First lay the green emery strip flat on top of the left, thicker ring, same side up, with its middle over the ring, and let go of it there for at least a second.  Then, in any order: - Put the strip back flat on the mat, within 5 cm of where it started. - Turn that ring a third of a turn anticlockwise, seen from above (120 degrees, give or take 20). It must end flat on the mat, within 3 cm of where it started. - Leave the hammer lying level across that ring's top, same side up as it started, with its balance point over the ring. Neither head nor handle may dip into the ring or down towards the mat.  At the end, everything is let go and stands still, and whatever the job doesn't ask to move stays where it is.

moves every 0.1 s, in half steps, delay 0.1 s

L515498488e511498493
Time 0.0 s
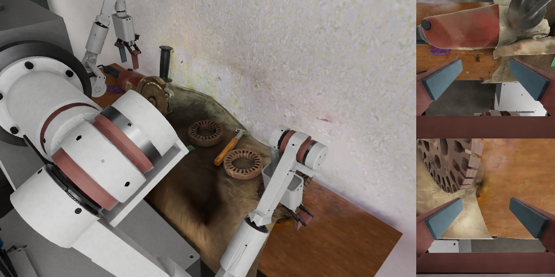C537 R549662381520596520568501427079e503650316 L423630539501600499568499427079e392623509

R502498501 L558486457e540490476
R502498501 L603472417503502497500e572480457
R502498501 L630456382506502494500e594468437
L638442360509502493500e603458424
L633432349510502491500e601450417
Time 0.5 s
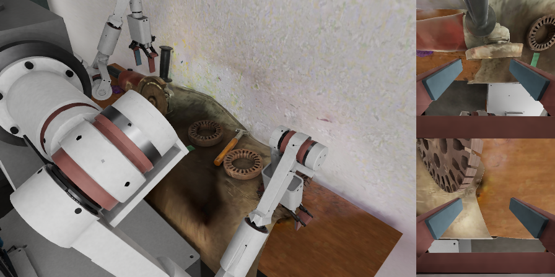C537 R549663381520596520568501427079e503650316 L445624519502600502569500428079e405619500

L611428357510502489500e587448420
L580434380510504489500e566454432
L545456425507502492500e539470456
L517480470504502495500e515488482
L505492493
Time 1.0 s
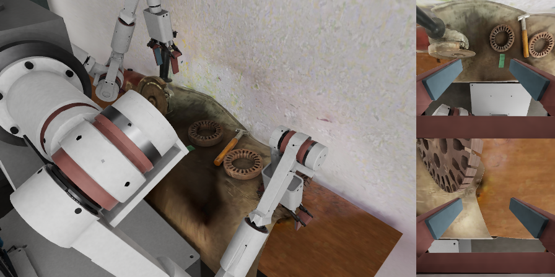C537 R549663381520596520568501427079e503650316 L467611490509599509569500427079e422609483

L501494498
L501494498
L503496499
L501496498
L501496498
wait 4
L509526493497500501500e493514495
L528594469492500506500e473552480
L539672437487502514500e447588463
L530728409483506517500e427606447
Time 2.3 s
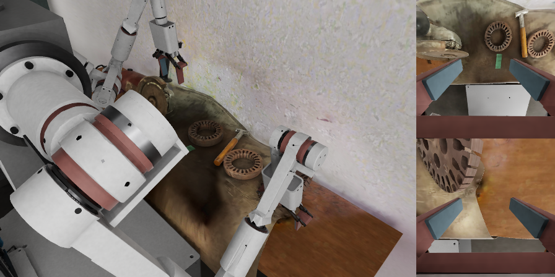C537 R549663381520596520568501427079e503650316 L473624485508600505568498427079e419616480

L507742390481506517500e415606439
L485710391483504517500e423584441
L480634423490504511500e451550459
L487552470496502505500e478520484
L496510494
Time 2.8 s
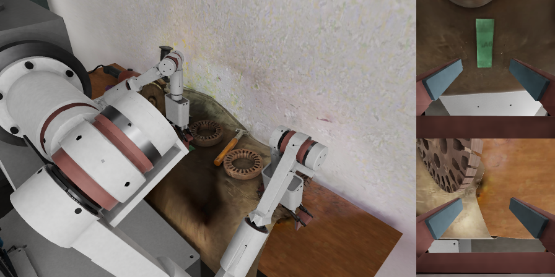C537 R549663381520596520568501427079e503650316 L473672462496600493566497425079e402636468

hold
hold
hold
L497510501500502500460
L493522502500502500460
L496514501500502500460e488504528
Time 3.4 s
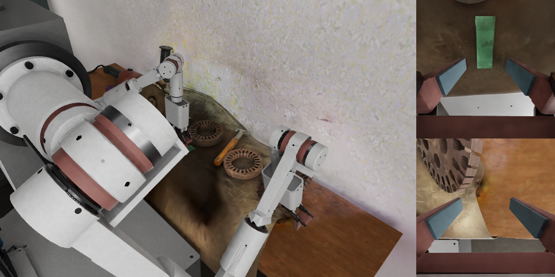C537 R549663381520596520568501427079e503650316 L473674462496600493565497424059e401637468

L498504499500500500471e495498526
L499502504502500501486
L497502501500500500491
L497502501500500500491
L499502502500500500491
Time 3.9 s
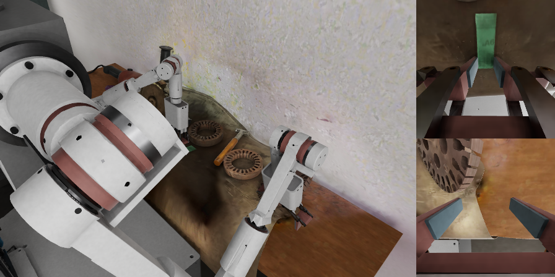C537 R549663381520596520568501427079e503650316 L473674462497600492565496424029e400637471

L498492499
L498482499
L502476501503500499490e508486532
L502476501e506484542
L500476506508500496490
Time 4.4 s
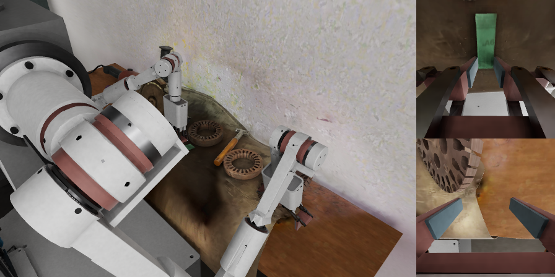C537 R549663381520596520568501427079e503650316 L472672461496600493565497424029e401636474

L501476503508500496490
L500478500506502496490e505488523
L502478501506500496490e505488529
L501476504508500496490
L501476503506500496490
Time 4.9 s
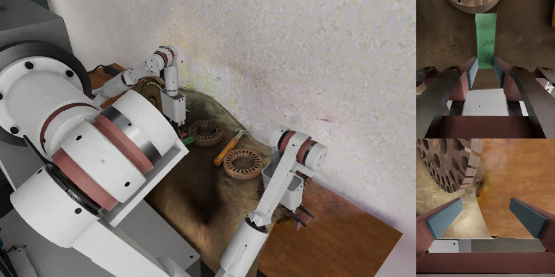C537 R549663381520596520568501427079e503650316 L473665462500600499565499424029e403633479

L500488500
hold
hold
hold
L513504517e505492510
L543516559499500502490e513476534
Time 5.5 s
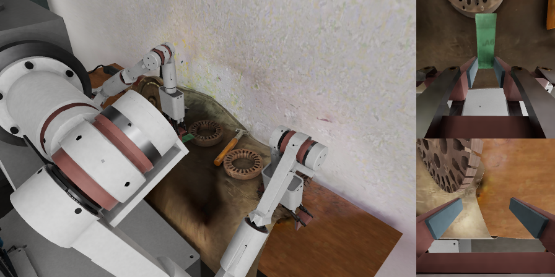C537 R549663381520596520568501427079e503650316 L473663463501600501565500424029e403632481

L561522593e519462549
L548514582e513468541
L518504538e507484517
L502500507
hold
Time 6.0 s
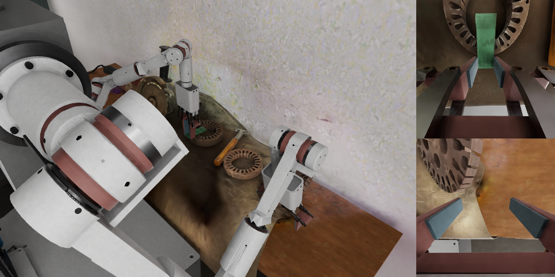C537 R549663381520596520568501427079e503650316 L483666478501600501565500424029e406626488

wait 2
L500502500
L500504500
L500506500
L500506500e496490524
L498506499e496488528
L498504506
L500504500
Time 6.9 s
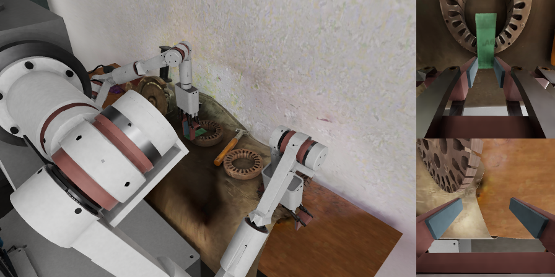C537 R549663381520596520568501427079e503650316 L483668478501600501565500424029e405625491

L500504500
L498506499
L498506499
L500504500e499494515
L500504500e499492516
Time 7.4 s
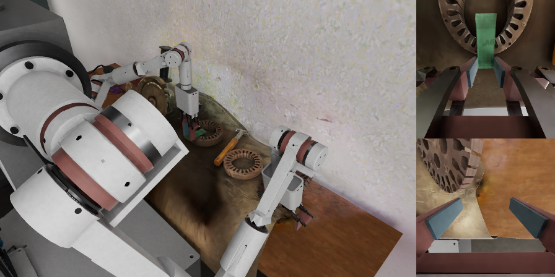C537 R549663381520596520568501427079e503650316 L483669477501600501565500424029e405625492

L499504502
hold
hold
hold
hold
L500500500500500500540
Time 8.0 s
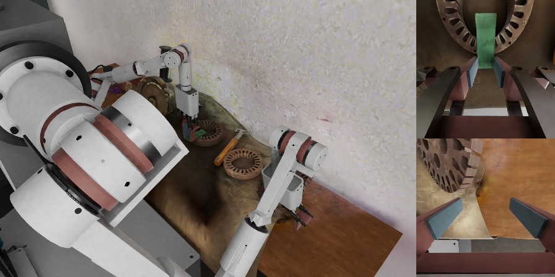C537 R549663381520596520568501427079e503650316 L483669477501600501565500424029e405625494

L500500500500500500540
L500500500500500500540
L500500500500500500522
L500500500500500500509
hold
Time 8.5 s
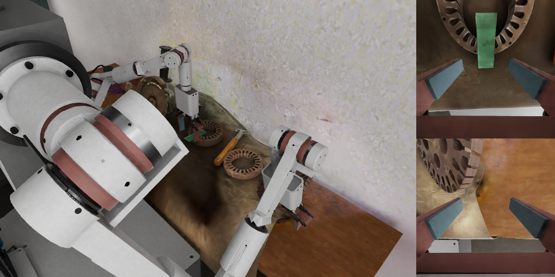C537 R549663381520596520568501427079e503650316 L483669477501600501565500424077e405625494

hold
hold
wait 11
L497506497499500502460
L495510496500500500460
L499506497500500500460
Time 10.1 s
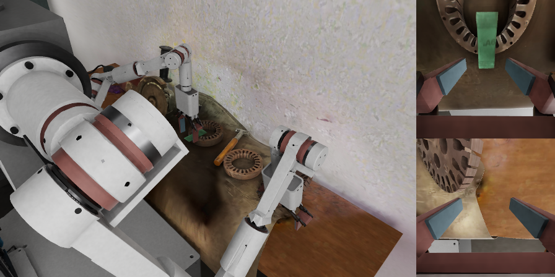C537 R549663381520596520568501427079e503650316 L482670477501600501565500424058e405625494

L500502500500500500471
L500500500500500500487
L500500500500500500491
L500500500500500500491
L500500500500500500491
L499490497
L496480494
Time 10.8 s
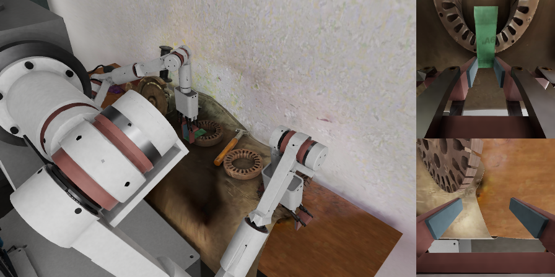C537 R549663381520596520568501427079e503650316 L482671477500600501565500424029e404626493

L491484488
L490490482
L488496479497500501490
L486498478495500502490
L486498478494500504490
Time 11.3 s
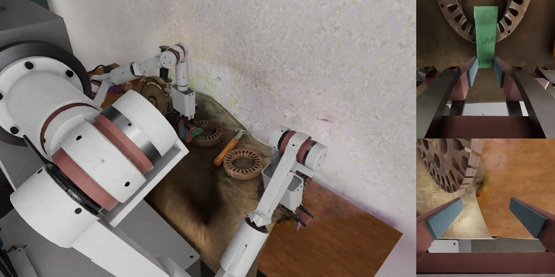C537 R549663381520596520568501427079e503650316 L479668473500600500565500424029e404626492

L489500477494500504490
L489500477494500504490
L486500478494500504490
L492500487e499498508
L493502489e499496510
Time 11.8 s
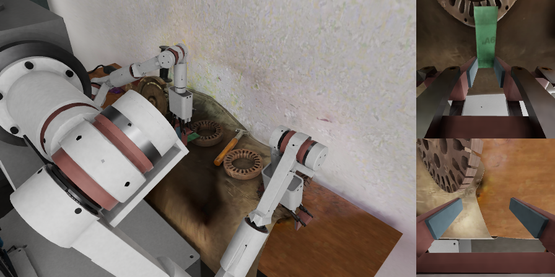C537 R549663381520596520568501427079e503650316 L476668467496600495565499424029e405627489

L491502490499500504490
L492502487497500503490
L493504489497500501490
L493506489497500501490
L495506490497500501490
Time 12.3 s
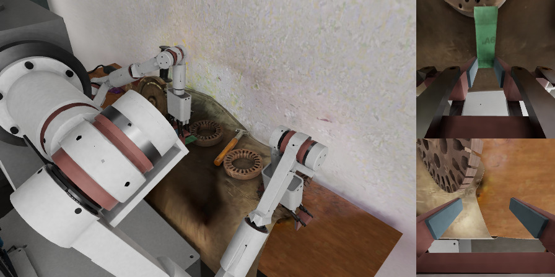C537 R549663381520596520568501427079e503650316 L474668465494600493565499424029e404628490

L494504492
L496506494
L498508495
L499508496e499498508
L499508497e499496508
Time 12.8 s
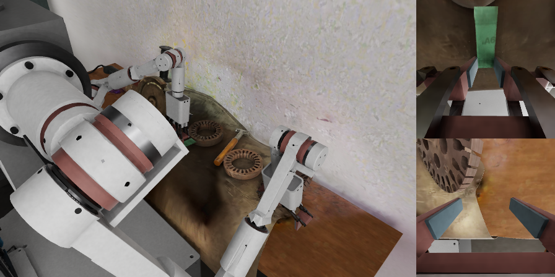C537 R549663381520596520568501427079e503650316 L473670462493599491565498424029e403629489

L498506499
L499506497
L498504499
L498504499
L500504500
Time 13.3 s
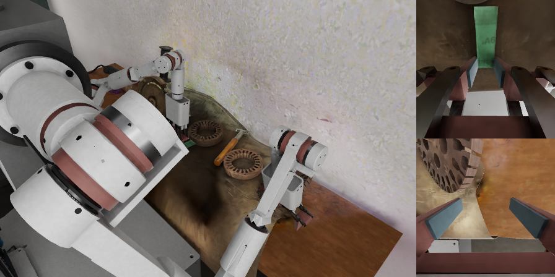C537 R549663381520596520568501427079e503650316 L473671462494599492565498424029e403629490

L500504500
L500506500
L500506500
L500504500
L500504500
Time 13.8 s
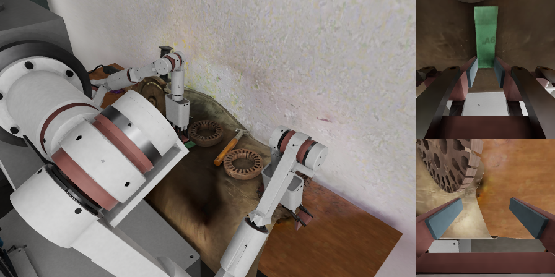C537 R549663381520596520568501427079e503650316 L473672462494599491565498424029e402629490

L500506500
L500506500
L500504500
L500504500
hold
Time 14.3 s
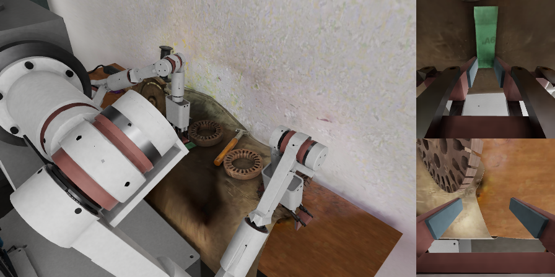C537 R549663381520596520568501427079e503650316 L473673462494599491565498424029e402629490

hold
hold
hold
L498500499499500502540
L500498500499500502540
L502492501501516496540
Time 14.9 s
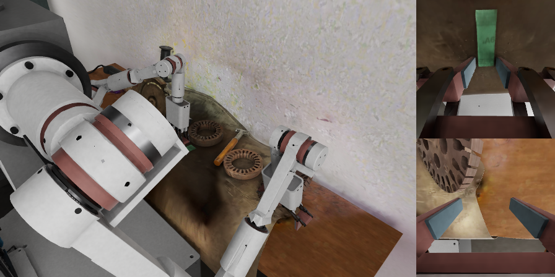C537 R549663381520596520568501427079e503650316 L472674462493599491565498424047e402629490

L500486500505532493522
L499484502506536494508
L499484502506536494500
L499484502506534494500e501500498
L499484502506534494500e499506491
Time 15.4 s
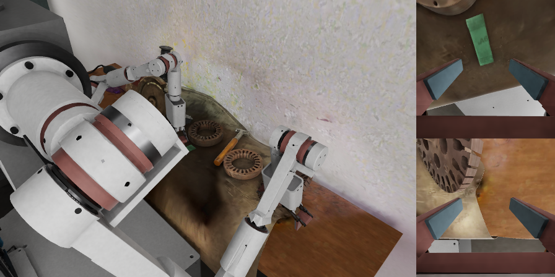C537 R549663381520596520568501427079e503650316 L473670463497600498540499408078e402627494

L501490496501520496500
hold
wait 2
L499500502e502498501
L503502503502508501500e503496503
L510502508502518501500e506490508
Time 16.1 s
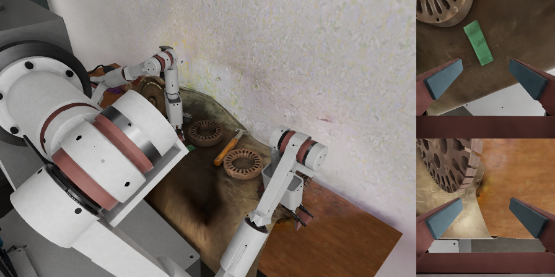C537 R549663381520596520568501427079e503650316 L473669462500600499527499404078e402627493

L512502513500526500500e505486515
L515502518500532500500e507484517
L518504521499536502500e510478520
L521502524501540503500e512474521
L522502529502544501500e511474523
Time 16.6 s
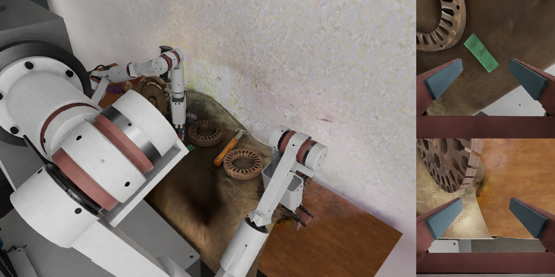C537 R549663381520596520568501427079e503650316 L477670466499600499496499400078e404623497

L524500529500544500500e509474524
L522500533500542500500e509472524
L522500533500542500500e509470524
L522498533500542500500e509470524
L523496531500540500500e510472520
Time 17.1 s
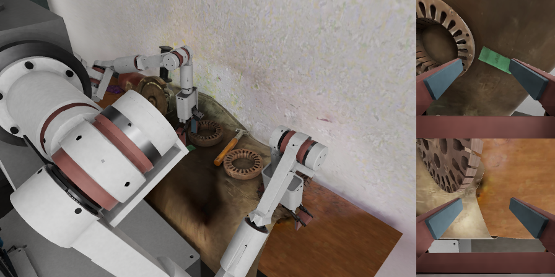C537 R549663381520596520568501427079e503650316 L483670474499600499454499411078e406616503

L519496530500534500500e509474518
L516496527500528500500e505478517
L514496522500524500500e504482514
L509496516501518498500e502486511
L505498510500510500500e499492508
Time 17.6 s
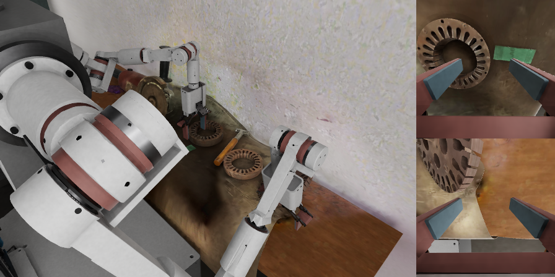C537 R549663381520596520568501427079e503650316 L488669480500600499430499429078e408610508

L501500504e501496503
hold
hold
hold
hold
L501512498500500500460
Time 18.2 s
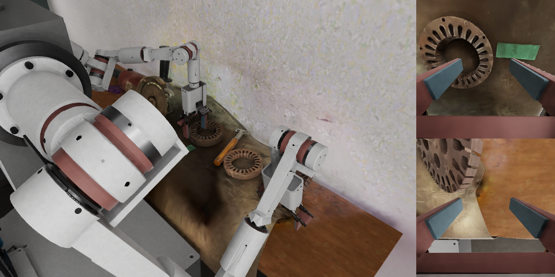C537 R549663381520596520568501427079e503650316 L488669482499600499428499431078e408610508

L503524497500500500460
L501518496500500500460e496536469
L499506497500500500465e495532471
L500504494498500499480
L500500500500500500486
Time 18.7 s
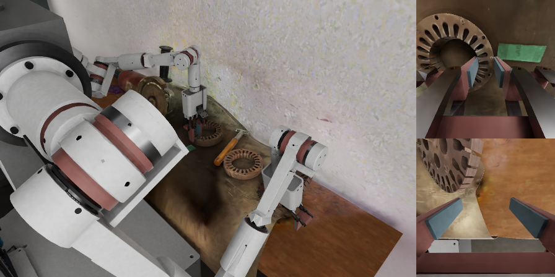C537 R549663381520596520568501427079e503650316 L488673481499600500428499431028e408614504

L500500500500500500486
L506500494500482500486
L510500489500466500490
L513500486500462500490
L515500488500460500490e513520456
L516500491500462500490e511518457
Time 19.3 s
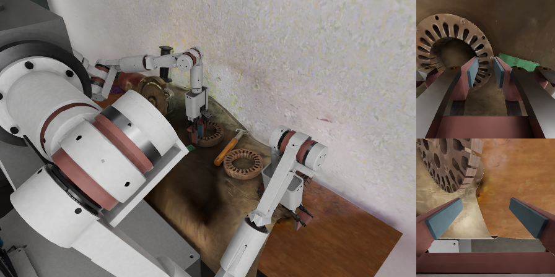C537 R549663381520596520568501427079e503650316 L491673479499600500446500416028e410615500

L517500487498462499490
L516500491498462499490
L515500493500460500490
L517500495500460500490
L517500495500462500490
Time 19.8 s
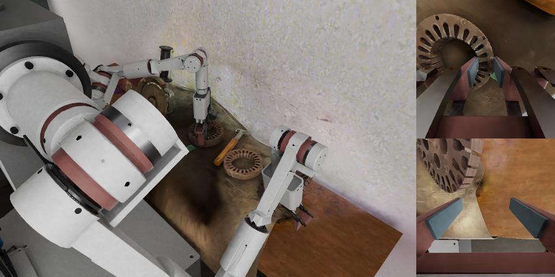C537 R549663381520596520568501427079e503650316 L495673477500600500480500402027e413617492

L518500498500462500490e514486496
L518500498500462500490e515482501
L518498504500462500490
L518498504500462500490
L518500504500462500490
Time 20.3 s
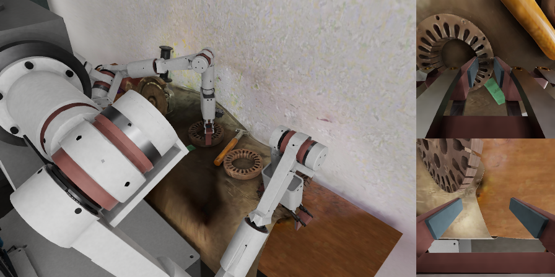C537 R549663381520596520568501427079e503650316 L500673477500600500517500401027e417614489

L516500503500462500490e511480504
L515500505500460500490e511478512
L515500512500460500490
L516500510500462500490
L514500507500464500490
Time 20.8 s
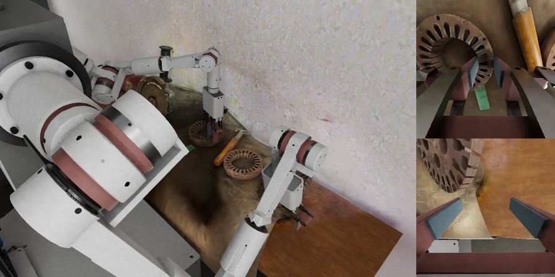C537 R549663381520596520568501427079e503650316 L504672479500600500552500415027e420611488

L509500505500478500490e507480517
L506500506500480500490e505478523
L508498513502474501490
L507500509500476500490
L506500508500478500490
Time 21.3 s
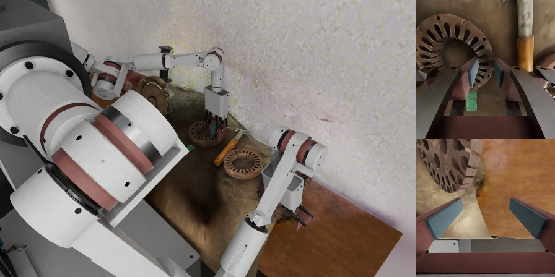C537 R549663381520596520568501427079e503650316 L507672481500600500571500430027e422607489

L506500506500476500490e504484512
L506500506500478500490e505482517
L505500510500484500490
L504500508500484500490
L502500507500484500490
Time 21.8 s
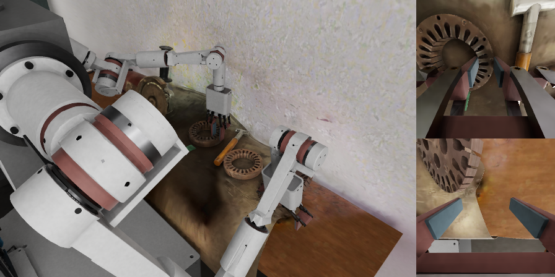C537 R549663381520596520568501427079e503650316 L509672482500600500583500444027e423605490

L502500505500486500490
L502500505500488500490e502486511
L502500505500488500490e502484513
L501500509502488501490
L501500504500492500490
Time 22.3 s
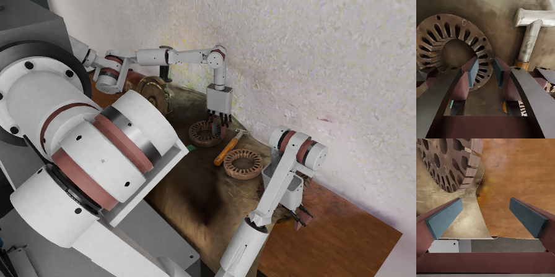C537 R549663381520596520568501427079e503650316 L509672484500600499589500455027e423603492

L501500503500492500490
L501500504500490500490
L501500504500490500490
L502500505500488500490
L502500505500488500490e503488510
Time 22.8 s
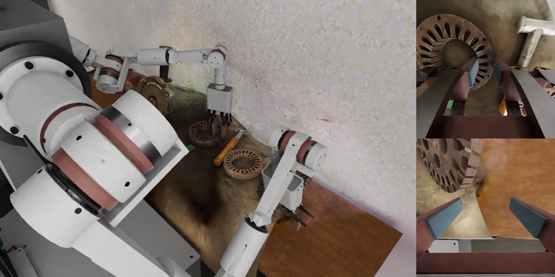C537 R549663381520596520568501427079e503650316 L510672485500600500592500462027e424603492

L501500504500488500490e503488510
L501500509500490500490
L502500505500490500490
hold
hold
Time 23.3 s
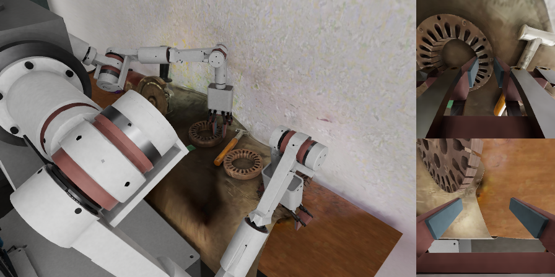C537 R549663381520596520568501427079e503650316 L510672485500600499596500470027e424601493

hold
hold
L499500502500500500516
L500500500500500500516
L500492500500500500513
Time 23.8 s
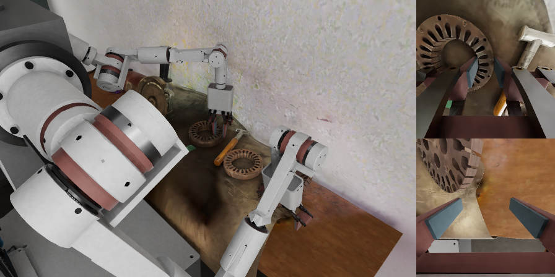C537 R549663381520596520568501427079e503650316 L510672486500600500596500471034e424601493

L500480500
L500478500
L500478500
L500478500
L502478501e505482510
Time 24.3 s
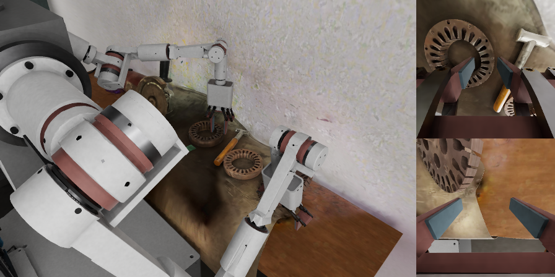C537 R549663381520596520568501427079e503650316 L510668486499600500596500472041e424600493

L503488499e504486508
L501496503
hold
hold
L525498477512514491500e505502485
L571492430530538474500e513510462
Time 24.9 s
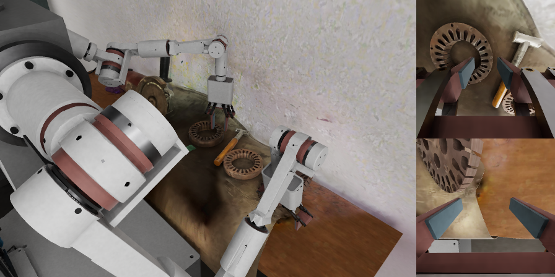C537 R549663381520596520568501427079e503650316 L511665486501600501596499470041e425598494

L576486410531542473500e515512458
L533492448513522488500e505506479
L504500489
hold
hold
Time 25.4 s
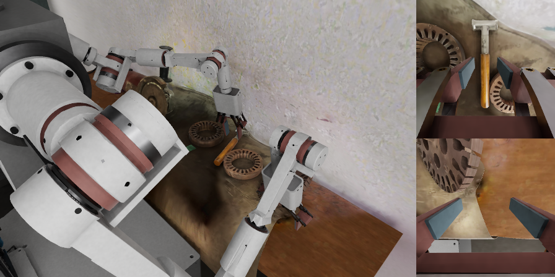C537 R549663381520596520568501427079e503650316 L522664473517597515586493450041e427600488

hold
L500514500e496506499
L501544498e493518495
L501550498500502500500e492520493
L498524499e494510498
L498504499
hold
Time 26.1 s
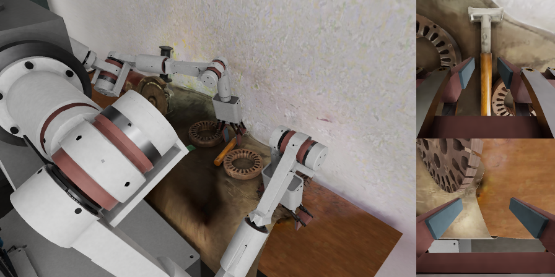C537 R549663381520596520568501427079e503650316 L522671473517598514586492450041e426603487

hold
hold
L501504498500500500467
L503508499500500500467
L502506501500500500479e497516484
L500502500500500500489e496514486
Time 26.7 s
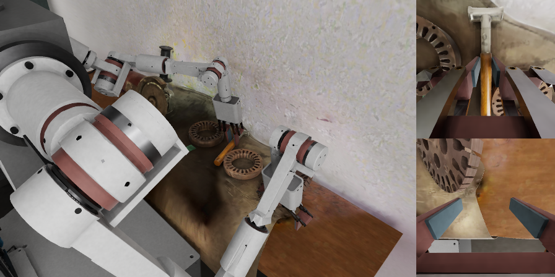C537 R549663381520596520568501427079e503650316 L523671474517597515586492449020e426603487

L498502495498500499489
L499500497500500500489
L501490498
L500480500
L500474500
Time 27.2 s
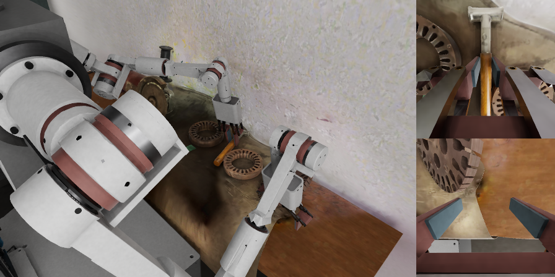C537 R549663381520596520568501427079e503650316 L522671473517598515586493449020e425604485

L502474501e502504488
L502474501e503506486
L501474496
L501486498
L502496501
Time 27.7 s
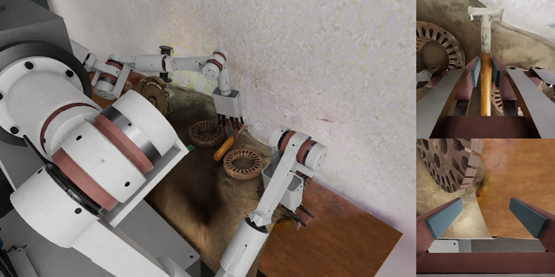C537 R549663381520596520568501427079e503650316 L522665473516598515586493450020e426604484

L500498500
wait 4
L491500507e493508508
L464502524e472526531
L433506540e447548554
L410508551e429558564
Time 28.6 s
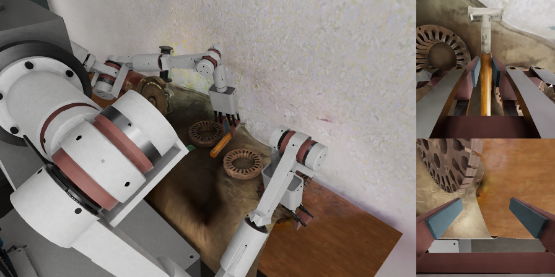C537 R549663381520596520568501427079e503650316 L517664476517597514586492449020e422607488

L399506552e420558565
L406504544e426548555
L438504527e450528533
L475504510e480510514
L497500503
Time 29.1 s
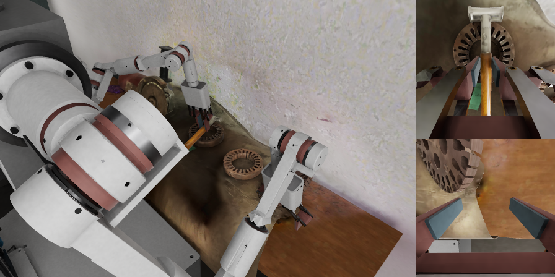C537 R549663381520596520568501427079e503650316 L496665487517598514586493449020e406618501

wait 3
L501502498
L501504498
L500506500
L500506500e498520474
L500504500e498524470
L500508494
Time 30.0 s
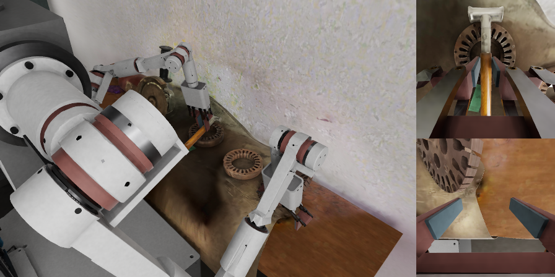C537 R549663381520596520568501427079e503650316 L496666487517597515586493449020e406620499

L501504496
L501504498
L501506498
L500506500e498512482
L500504500e498514480
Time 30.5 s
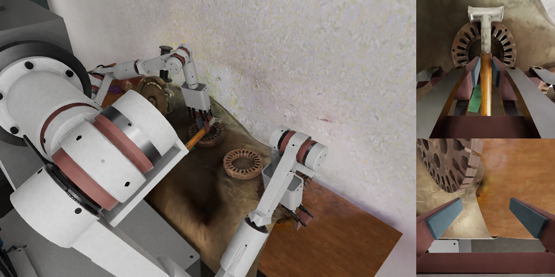C537 R549663381520596520568501427079e503650316 L497667487517597515586493449020e406622497

L501506496
L501504498
hold
hold
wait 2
L500502500500500500540
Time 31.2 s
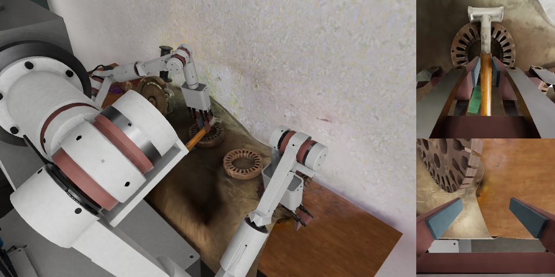C537 R549663381520596520568501427079e503650316 L497667487517597515586492449020e406623495

L501500498500500500540
L497488497500500500540
L496478499500500500530
L497476497500500500517
L498476495500500500508
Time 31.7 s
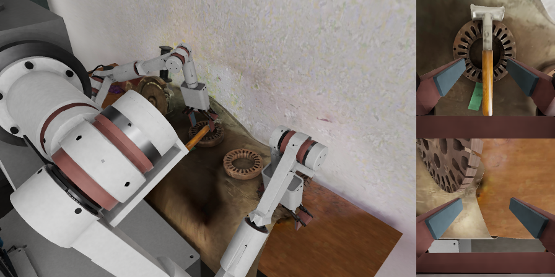C537 R549663381520596520568501427079e503650316 L496665486516598515586493449074e406623495

L499474496
L499474497
L497474497
L497476497
L498476495
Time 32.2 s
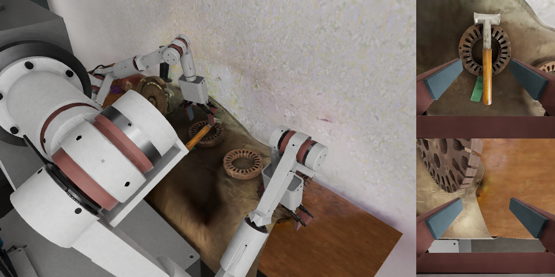C537 R549663381520596520568501427079e503650316 L495659485516598515586493449078e408621495

L498474495
L497474497
L497474497
L501486498
L503496499
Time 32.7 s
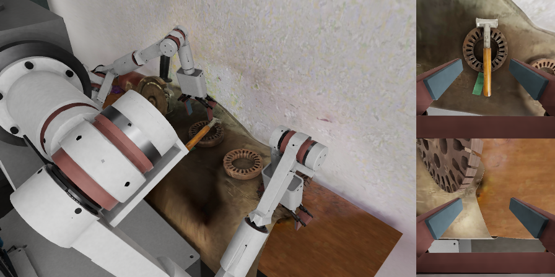C537 R549663381520596520568501427079e503650316 L494653484516598515586493449078e410619495

hold
hold
hold
hold
hold
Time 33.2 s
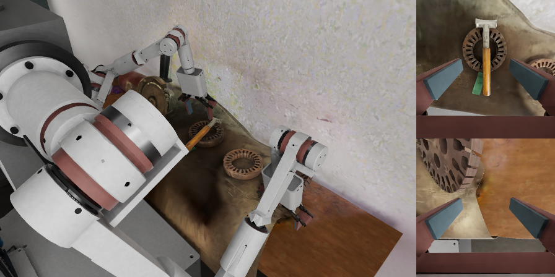C537 R549663381520596520568501427079e503650316 L494652484517598515586493449078e410619495

hold
hold
hold
hold
hold
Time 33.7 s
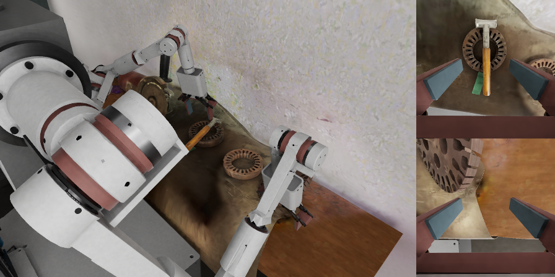C537 R549663381520596520568501427079e503650316 L494652484517598515586493449078e410619495

hold
hold
hold
hold
hold
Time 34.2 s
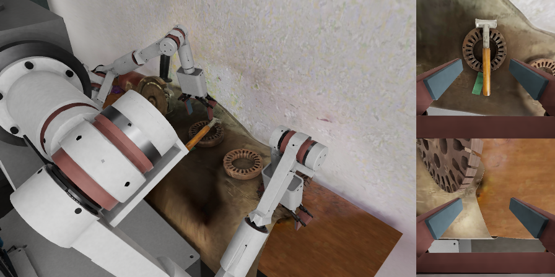C537 R549663381520596520568501427079e503650316 L494652484517598515586493449078e410619495

done
